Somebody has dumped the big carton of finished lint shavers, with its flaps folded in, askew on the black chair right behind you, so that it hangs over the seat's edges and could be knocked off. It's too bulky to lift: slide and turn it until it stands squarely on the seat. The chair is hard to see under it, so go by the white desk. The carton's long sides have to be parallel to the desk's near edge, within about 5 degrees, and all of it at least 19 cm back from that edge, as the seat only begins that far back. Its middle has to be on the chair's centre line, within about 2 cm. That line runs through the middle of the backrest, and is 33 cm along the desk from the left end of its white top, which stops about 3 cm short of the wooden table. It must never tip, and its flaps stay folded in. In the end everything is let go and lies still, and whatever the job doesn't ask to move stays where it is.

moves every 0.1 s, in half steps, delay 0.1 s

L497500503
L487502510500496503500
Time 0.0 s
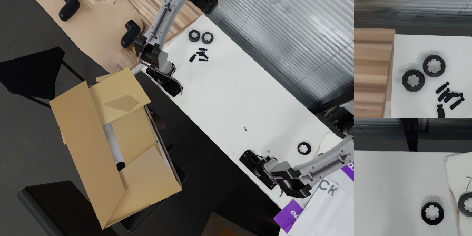C580 R652726289531590532572500431094 L526724414531587538575502434094

L471504522501490507500
L450508537501482510500
L431510547503478514500
L411512555501472518500
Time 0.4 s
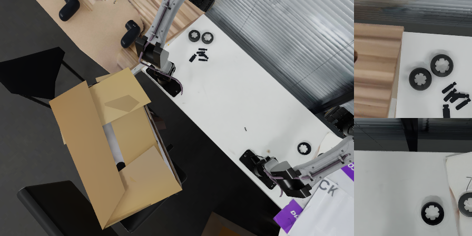C580 R652726289531590532572500431094 L521725417527588540579503439094

L393514556502470523500
L373514556500466525500
L355510548499464528500
L338512539497460531500
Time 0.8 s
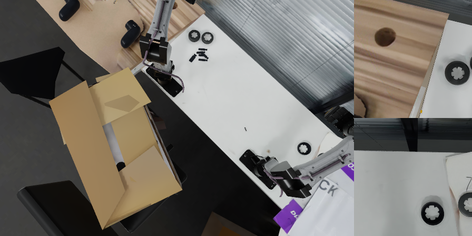C580 R652726289531590532572500431094 L503728426509590542589511456094

L324510525492460532500
L313510508488458534500
L305510488485456534500
L301510467481456532500
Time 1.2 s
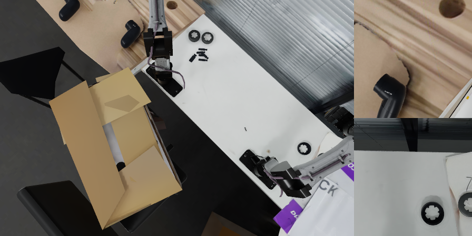C580 R652726289531590532572500431094 L473732430485592535595523480094

L300508443477456531500
L305508419471456528500
L317506396468456525500
L328506377467458521500
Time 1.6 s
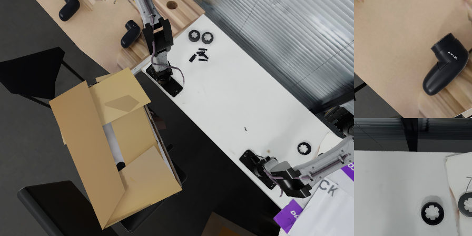C580 R652726289531590532572500431094 L444735422468593519594533501094

L344504361466458516500
L363504349463460511500
L383502344463462508500
L401502340465464504500
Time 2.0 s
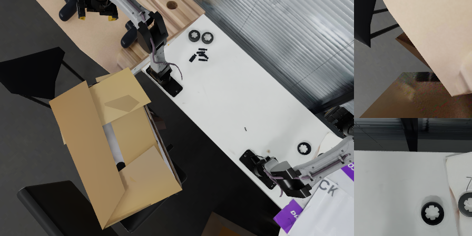C580 R652726289531590532572500431094 L414739396460591489588541522094

L421500340466468499500
L439498345468470498500
L455498355470472495500
L468496369475476494500
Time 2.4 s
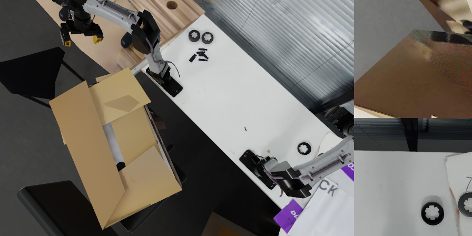C580 R652726289531590532572500431094 L402741369467588466583544534094

L478494385477480494500
L486494405482484495500
L491494428485488495500
L492492452489492497500
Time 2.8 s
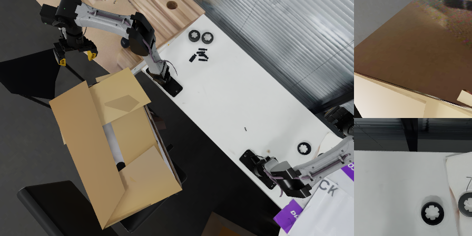C580 R652726289531590532572500431094 L399742351475585454580545540094

L493492473493496498500
L495492486
L496492490
L495492491
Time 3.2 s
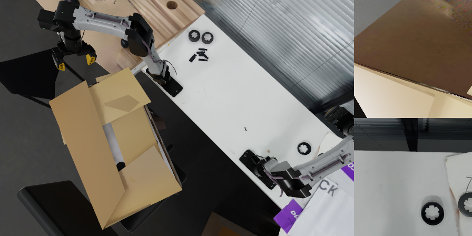C580 R652726289531590532572500431094 L398741348477584451580545541094

L495492491
L495492491
L496494490
L496494490
L496496493
L497496494
L497496494
L497496494
L497496494
L497496494
L497496494
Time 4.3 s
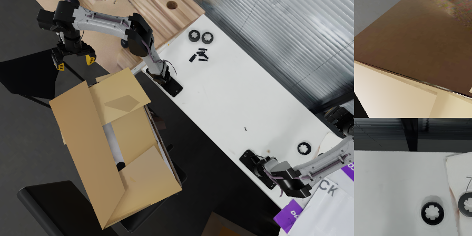C580 R652726289531590532572500431094 L398741347477584451580545540094

L497498497
hold
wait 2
L501528504490496498500
L501560504480492494500
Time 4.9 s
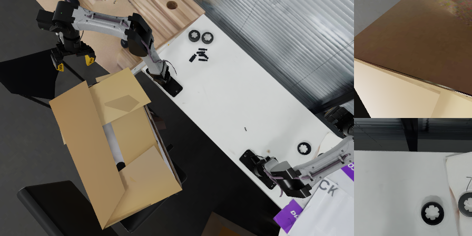C580 R652726289531590532572500431094 L398741346477583450579546540094

L504568501480490494500
L504580501478486491500
L507584496472484491500
L506572494476486492500
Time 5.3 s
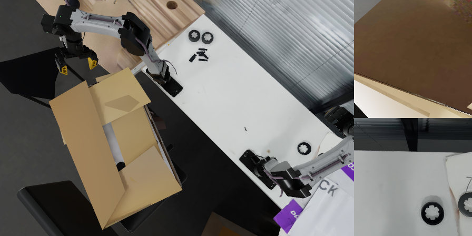C580 R652726289531590532572500431094 L398749346483580442580545539094

L509574486473484492500
L513570476469480494500
L520572469472482494500
L523570464476486495500
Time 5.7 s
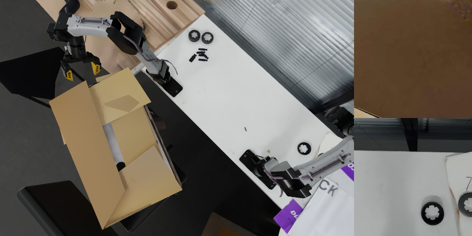C580 R652726289531590532572500431094 L399763343496571429581544539094

L525550462483492500500
L523536461489494503500
L524524452487496501500
L522510448484496501500
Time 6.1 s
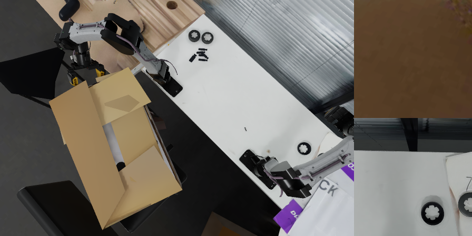C580 R652726289531590532572500431094 L402772338500565424580546539094

L519500445477498500500
L515496441474498502500
L509494446480498502500
L508492445484494498500
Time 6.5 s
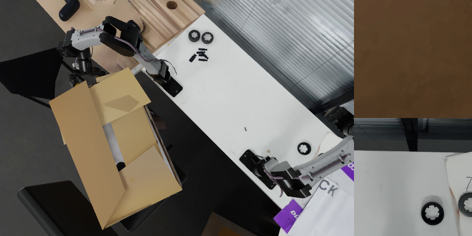C580 R652726289531590532572500431094 L402775331500559420579550536094

L510490438486492497500
L506488428486490497500
L504488418485488495500
L507484418483486494500
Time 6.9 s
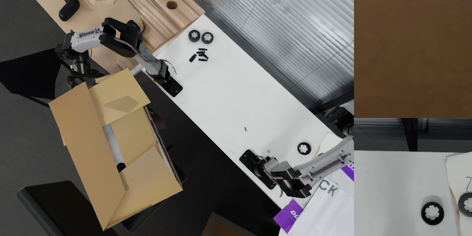C580 R652726289531590532572500431094 L400776329498560420577551537094

L509486414482484493500
L510488412482484493500
L512490408482484493500
L514490408480484491500
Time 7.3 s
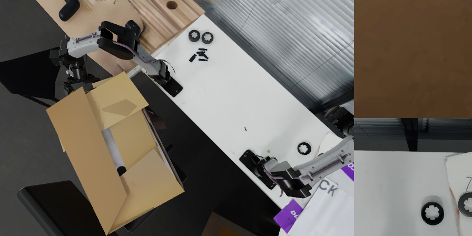C580 R652726289531590532572500431094 L397775323501561421576551540094

L517488408480484491500
L519488410480484491500
L519488410480484491500
L520488408480482488500
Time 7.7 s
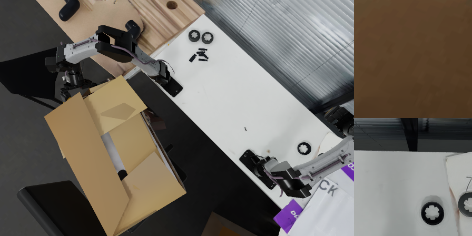C580 R652726289531590532572500431094 L395776317504561421574551543094

L520488408480482488500
L523490406480482488500
L526486409480482488500
L527488410480482488500
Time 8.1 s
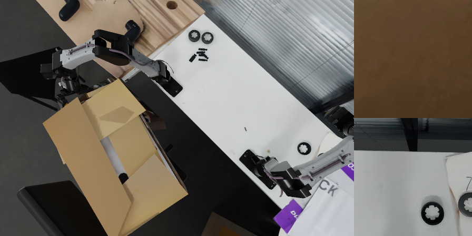C580 R652726289531590532572500431094 L392776311506562421573551546094

L527488407480482488500
L530488410480482488500
L533484421479484487500
L535484427479484487500
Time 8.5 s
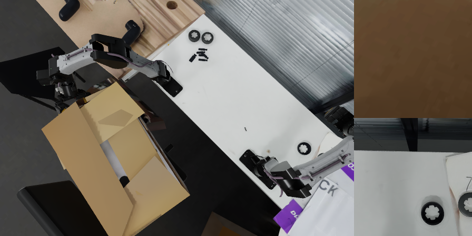C580 R652726289531590532572500431094 L390776305509562422571551549094

L535484427480484488500
L535484424479484490500
L535484421479484490500
L535486421480482488500
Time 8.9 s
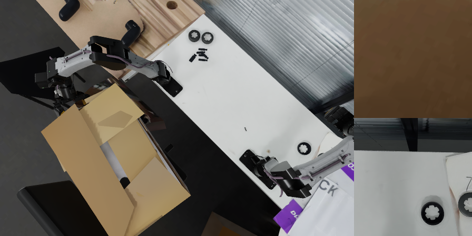C580 R652726289531590532572500431094 L389776303511562422571550550094

L537486426479484487500
L538486430479484490500
L541484433479484490500
L541486433479486490500
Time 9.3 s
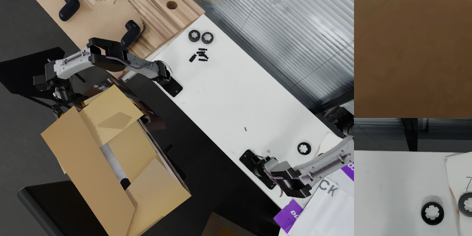C580 R652726289531590532572500431094 L389776301512562422570550551094

L541484436479486490500
L542484437480486488500
L542484437479486490500
L500500500500500500500
hold
L503500494
L503500494
L503500494
L503500494
L503500494
L503500494
L503500494
L503498494
L503500494
L503500494
L503500494
L503500494
L503500494
L501498496
L503500494
L501500496
L512492480494496497500
L519486462490494493500
L526482447486492491500
L534478434482490490500
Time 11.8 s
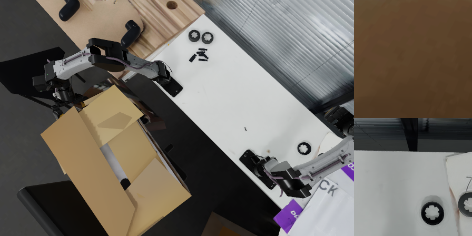C580 R652726289531590532572500431094 L388776300512563423570549551094

L538474427479488487500
L544468424475486485500
L540466417475486485500
L536468410473484487500
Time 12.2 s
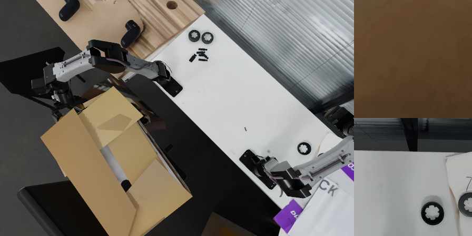C580 R652726289531590532572500431094 L388775297512563424570549552094

L530470399472484488500
L529470394472482488500
L527470393472482488500
L526472392472482488500
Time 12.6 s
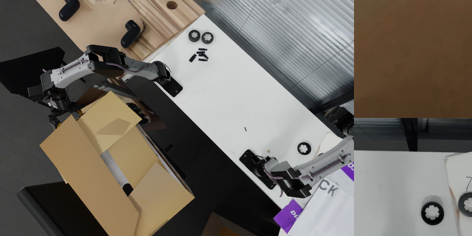C580 R652726289531590532572500431094 L387775291514563423566552554094

L527472393472482488500
L529472397473482487500
L530472396475484485500
L532474397475484485500
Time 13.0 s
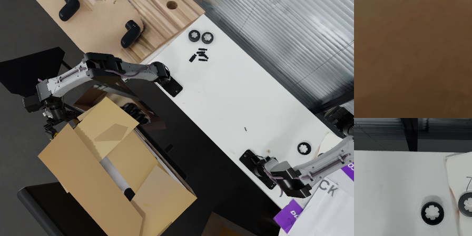C580 R652726289531590532572500431094 L383774279516561422560557557094

L534472397476484484500
L539472399476482484500
L543474415478484483500
L545474420476484481500
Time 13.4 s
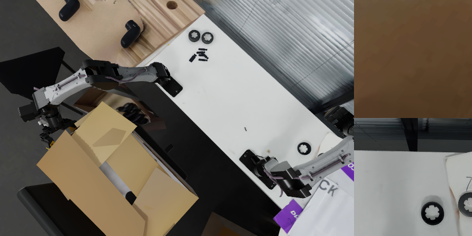C580 R652726289531590532572500431094 L380774271517559421556560557094

L545474426478484480500
L547474424479484481500
L549474430479486481500
L552474433479486481500
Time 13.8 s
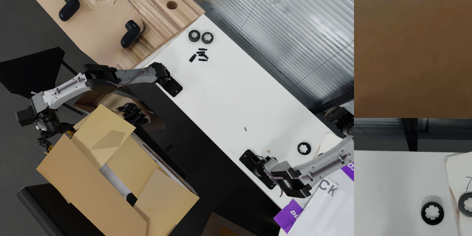C580 R652726289531590532572500431094 L379774267519558421555560558094

L552476433479486481500
L552476427479484481500
L555478430479484481500
L555478433481484483500
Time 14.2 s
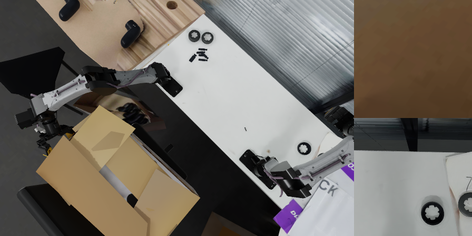C580 R652726289531590532572500431094 L378773264519557420554562557094

L555478436482484481500
L555478439482486481500
L556480443483486480500
L558480447482486478500
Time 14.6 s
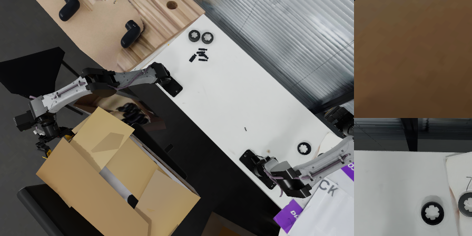C580 R652726289531590532572500431094 L378773262519557420553563557094

L558480447483486480500
L500500500500500500500
hold
L504500496
L504500496
L506500497
L506500494
L504500496
L506500497
L507500496
L506500494
L507500496
L507500496
L507500496
L506500497
L507500496
L507500496
L507500496
L507500496
L507500496
L506500497
L506500497
L506500497
L504500496
L506500497
L504500496
L506500497
L504500496
L506500497
L506500497
R481502524500490500500 L493498513501502499500
R462506547499478501500 L481496529503504497500
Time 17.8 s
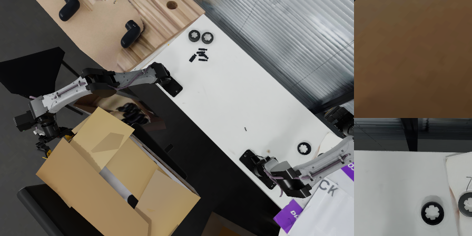C580 R652726289531590532572500431094 L378773262519557420553563558094

R449508566499472501500 L467494543504506499500
R462508547500482503500 L464498540501506501500
R461510543499482504500 L461494560503512509500
R452510549497480503500 L460492586505520511500
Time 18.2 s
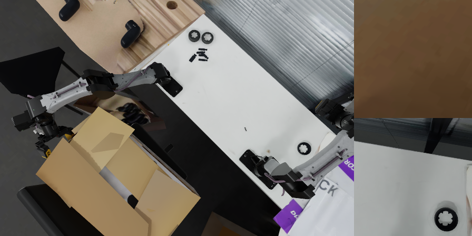C580 R644727298525590536582501443094 L378772263522558421555559559094

R440512558497474503500 L461482610508526511500
R457510542499484501500 L464458596507522516500
R455510537499484501500 L466434591510524519500
R447510540499480501500 L470434590514524520500
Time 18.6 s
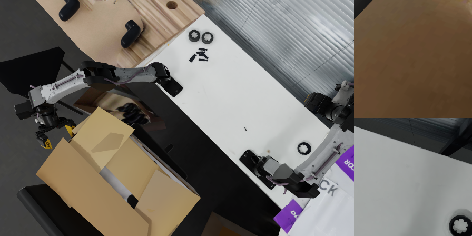C580 R636728305518591539589502455094 L376774273516559421560557555094

R433512545499476501500 L473436599519528517500
R451512536499484501500 L473448584517524517500
R449512530497484500500 L470446581517526517500
R440514530497480500500 L475444577518526516500
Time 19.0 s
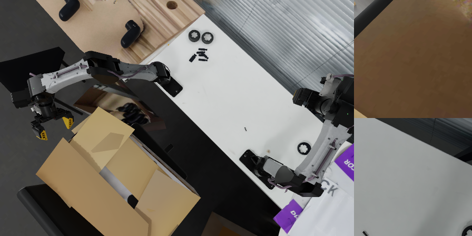C580 R625729312511591540595502469094 L374765283505564423562559553094

R427514534496476501500 L474438580519528517500
R447512526497484500500 L477444572517524517500
R446512522497484500500 L482452568517522514500
R436510520499482499500 L485464562517520512500
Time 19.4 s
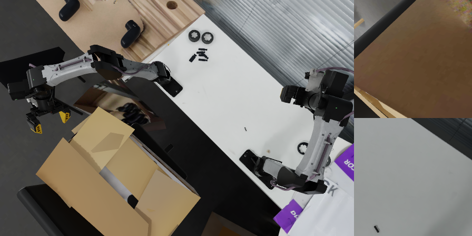C580 R614730317505591540598502482094 L372757288495567426562560550094

R422512520497476500500 L485468562515522510500
R443510516497484500500 L483470558514520512500
R445512512497484500500 L485472553513516510500
R435512510497482500500 L485480548510512510500
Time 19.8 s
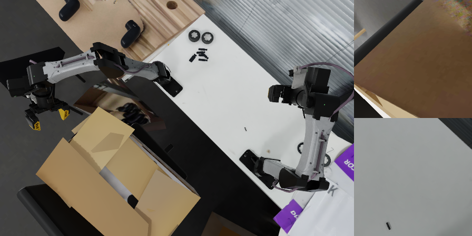C580 R603731319500592540600502495094 L372755291491570429564559550094

R419512508499478499500 L485484545508512509500
R440512507499484499500 L485484542508512509500
R441512502497484500500 L485484542508510509500
R435512499499482499500 L485482542507510510500
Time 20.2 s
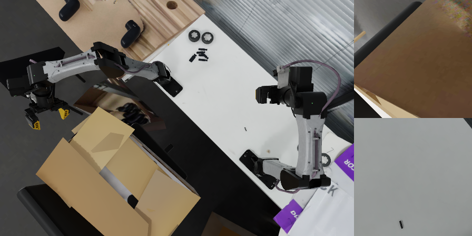C580 R590732320494592538599502510094 L372754291490571430564558550094

R418514496497478500500 L485482542507510510500
R441512496499484499500 L485482542505510509500
R442512492499486499500 L485482542505510509500
R437512486499482499500 L485482542507510510500
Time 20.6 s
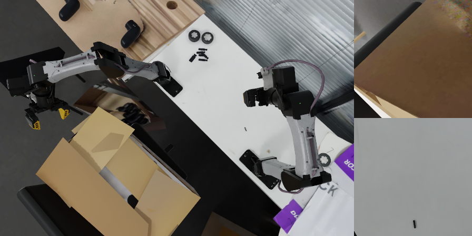C580 R578733319489592536597503523094 L372755291490571430564558550094

R423514483497478497500 L487482541505510509500
R442512489499484499500 L487482541505510509500
R444512485499484499500 L487482541505510509500
R440510478500482497500 L487482541507510510500
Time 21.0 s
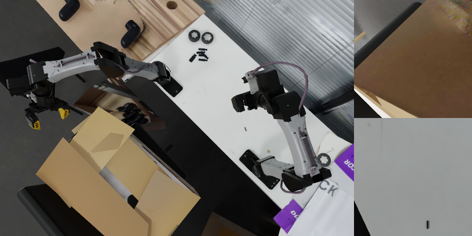C580 R567734315484593534593503536094 L372755291490571430565558550094

R426512469499478499500 L487482541505510509500
R445512478499486499500 L488484534505508509500
R448514475497486497500 L490488527505506509500
R441514468499482496500 L490490524506506506500
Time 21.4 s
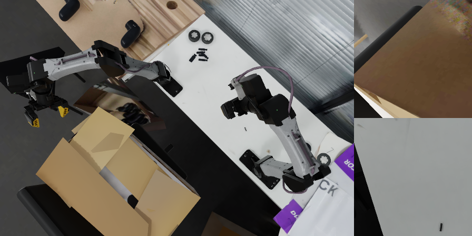C580 R556735310480593531588503548094 L371754294488571431565558549094

R430514459500478497500 L490490524506506506500
R450512471500486497500 L490488524504506507500
R454512467500486497500 L490488524504506507500
R450512459500484497500 L491488522504506507500
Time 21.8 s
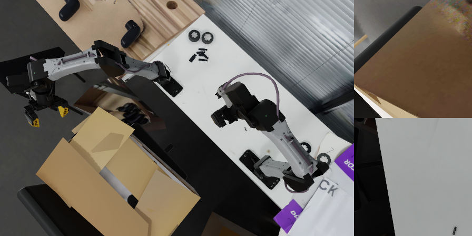C580 R546736304477593527581503559094 L371754294488571431565558549094

R439514448500478497500 L491488522504506507500
R454512464500484497500 L491488522504506507500
R458514460500486497500 L490488524504506507500
R456514454500484497500 L491488522504506507500
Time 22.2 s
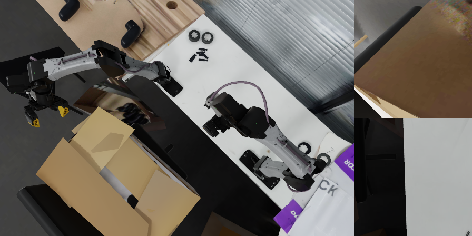C580 R537737296474594524572502569094 L371754294488571431565558549094

R447512440500478497500 L493490521506504506500
R461512457500486497500 L493494518504504504500
R464512454501486499500 L493494518504504504500
R463510447501484499500 L494494517504504504500
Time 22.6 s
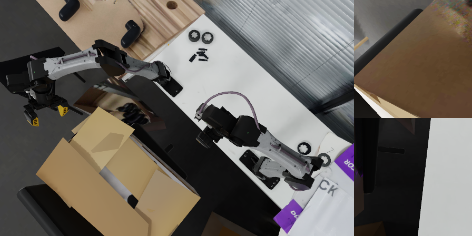C580 R530738286472594520563502578094 L371753294487572431565559549094

R459512431501478499500 L494494517504504504500
R470512451501484499500 L494494517
R473512449503486497500 L494494517
R473514440501484496500 L494492517
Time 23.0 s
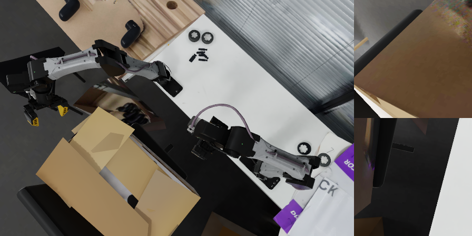C580 R524738277470594516553502585094 L371753295487572432565558549094

R467514426501478496500 L494494514
R477512447501486499500 L497496508
R481512446501486499500 L499498504
R483512439501484499500 L499498504
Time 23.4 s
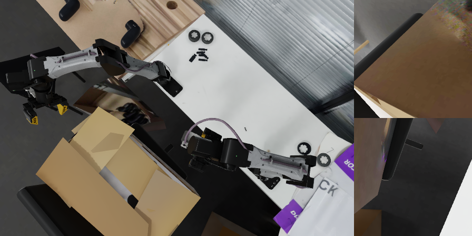C580 R520740265469594512541502591094 L370753296485572433565559549094

R480512422503478497500 L499498504
R484512443501486499500 L499498504
R488512445501486499500 L499496504
R491510436503484500500 L500496503
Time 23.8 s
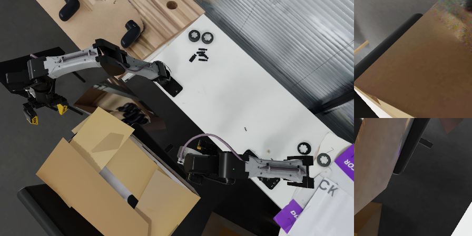C580 R517741253469595508529502596094 L370753296485572433565559549094

R492514419504478499500 L500496503
R494512442504486499500 L500496503
R498514443503486497500
R501514438504484499500
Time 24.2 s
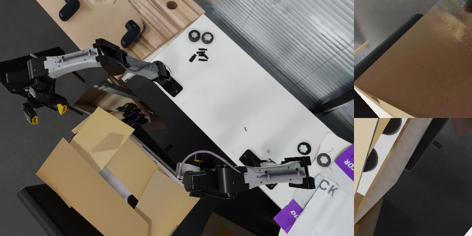C580 R517741241468595504517501599094 L370752296485573433565559549094

R504514424503480500500
R502512442503486500500
R505512453503490500500
R505512459504492499500
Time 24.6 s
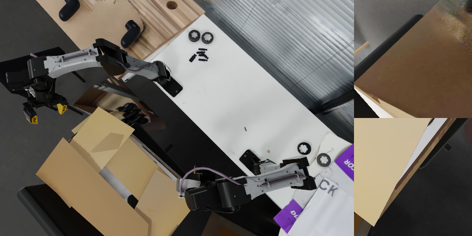C580 R518742231468595501505501600094 L370752297484573433565559548094

R506510461504492499500
R505510468503494500500
R503508475503496500500
R503508480503496500500
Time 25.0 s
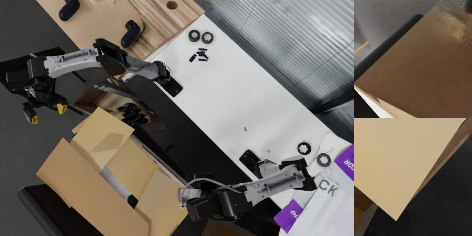C580 R519743223469595499498500600094 L370752297484573433565559548094

R502508482
R500508483503498500500
R500508483503498500500
R500508483503496500500
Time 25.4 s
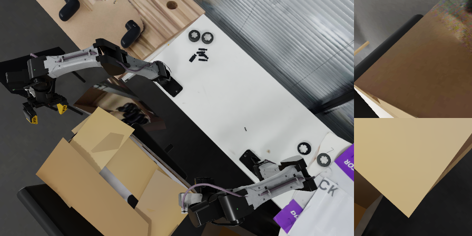C580 R520743220469595498495500600094 L370752297484573433565559549094

R500506489
R497506494
R497506497
R496504499
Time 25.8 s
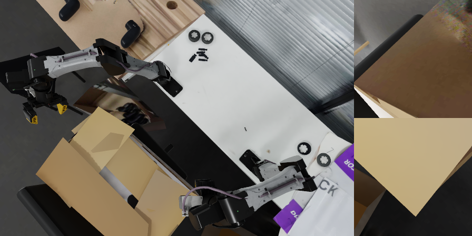C580 R520744218469595498493500600094 L370752297484573433564559549094

R496504499
R496504499
R496504499
R496504499
R496504499
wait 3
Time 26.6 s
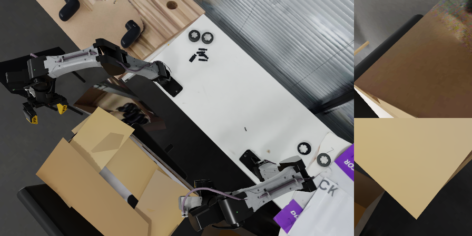C580 R520744218469595498493499600094 L370752297484573433564559549094

R501532501
R504566501
R510560504
R511554506
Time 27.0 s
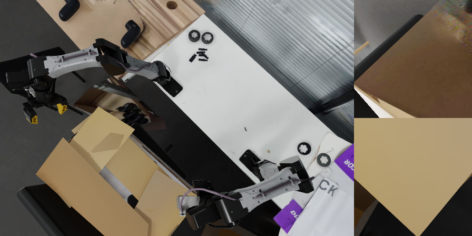C580 R519752218470595499494499600094 L370752297484573433564559549094

R503552503497500506500
R507542504
R506542506
R494544503
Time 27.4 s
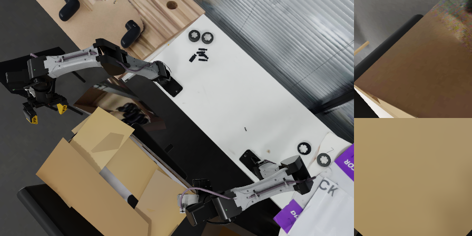C580 R519763218470596500494499600094 L370752297484573433564559549094

R484542504
R479536504
R469524502500500503500
R466520505501500504500
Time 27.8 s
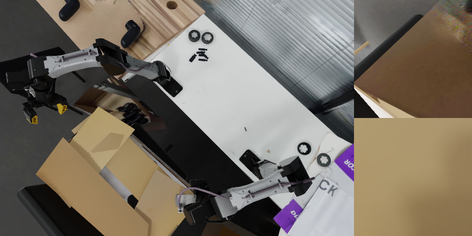C580 R516770217468595499494499600094 L370752297484573433564559549094

R467510504500500508500
R466504499498498510500
R460502496500500511500
R453498495500502511500
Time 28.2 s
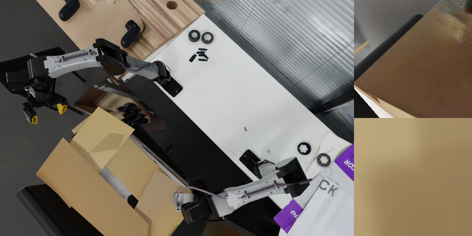C580 R515772218467595500496498600094 L370752297484573433564559549094

R439496495504506513500
R425490494505510514500
R414488497510512516500
R411486505510514519500
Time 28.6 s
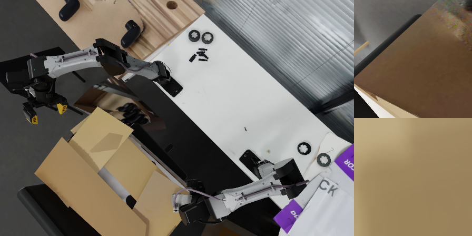C580 R512772216468595502497497600094 L370752297484573433564559549094

R412476510508514523500
R413472514510516521500
R419470523511516523500
R425468528514516523500
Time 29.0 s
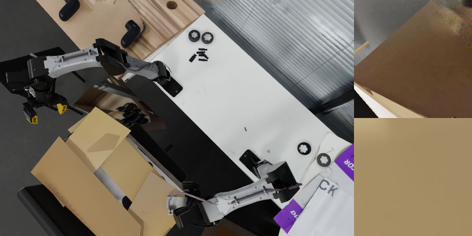C580 R509773215469595503498496600094 L370752297484573433564559549094

R427466534514518523500
R427466540514518523500
R430462543515518524500
R433462545515518524500
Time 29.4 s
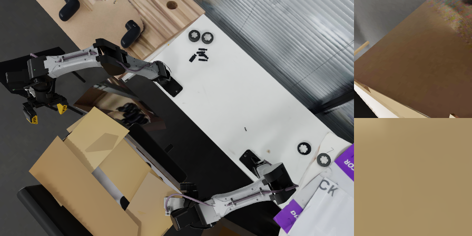C580 R506773214470595505499495600094 L370752297484573433564559549094

R433460548515518524500
R434460550515518524500
R435460548515518524500
R438460548515518524500
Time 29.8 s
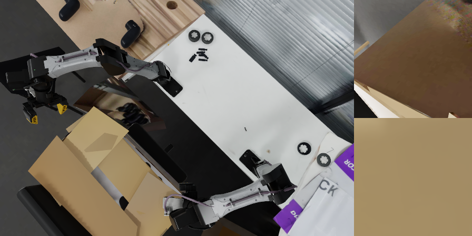C580 R506773214470595505500495600094 L370752297484573433564559549094

R438458548515518524500
R500500500500500500500
hold
R497498503
R494498506
R494498508
R494498508
R494498506
R494498506
R496498507
R494498508
R494498508
R496498507
R494498506
R496498507
R494498508
R494498508
R494498506
R494498506
R496498507
R494498508
R494498508
R496498507
R494498506
R494498506
R494498508
R494498508
R496498507
R494498506
R494498506
R518478507496500504500
R542458506491500505500
R565422507491500508500
R572384500491500514500
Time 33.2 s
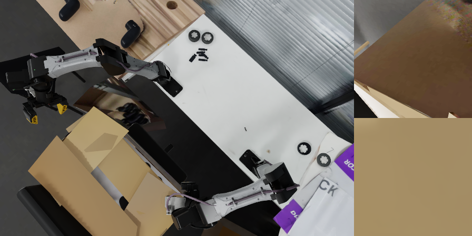C580 R509772215470595505500495600094 L370752297484573433564559549094

R559362495491500520500
R544354497492500524500
R523344498494502528500
R517340500495502530500
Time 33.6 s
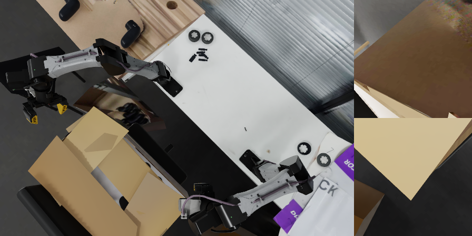C580 R519757215467594503498496600094 L370752297484573433564559549094

R507384502495504524500
R501430504495504518500
R503466509497504508500
R504476507
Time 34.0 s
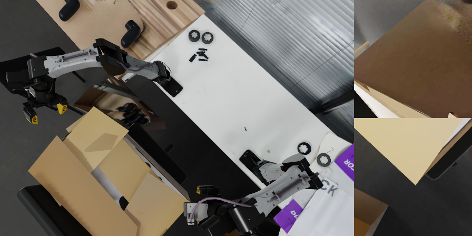C580 R521739214457590502499498600094 L370752297484573433564559549094

R504476507
R503476506497502506500
R503476506497500506500
R503476506497500506500
R503476506
R503476506
R503476506
R503476506
R504480504
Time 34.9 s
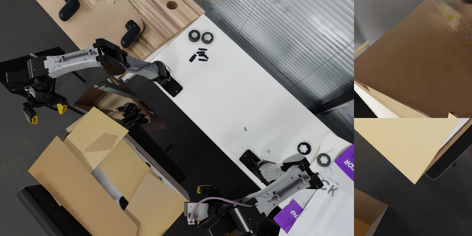C580 R521739214457590502499498600094 L370752297484573433564559549094

R503488503
R501494501
R501496501
R501496501
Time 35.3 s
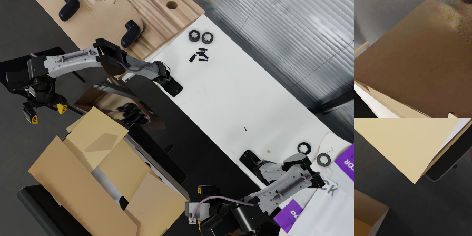C580 R521737214455589501499499600094 L370752297484573433564559549094

R501496501
R501496501
R500496503
R501496501
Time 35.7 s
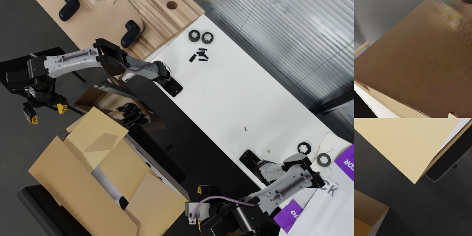C580 R521737214455589501499499600094 L370752297484573433564559549094

R501496501
R501496501
R501496501
R500496500
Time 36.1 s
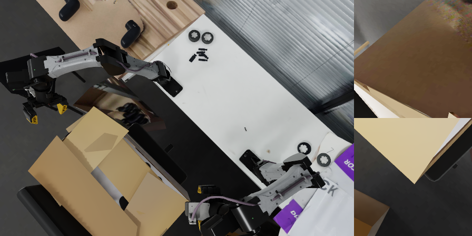C580 R521737214455589501499499600094 L370752297484573433564559549094

hold
hold
hold
hold
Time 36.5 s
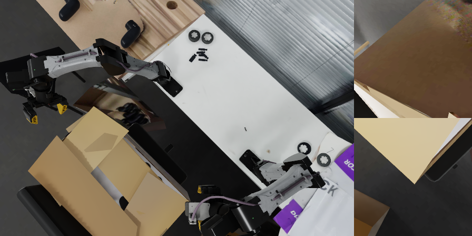C580 R521737214455589501499499600094 L370752297484573433564559549094

done
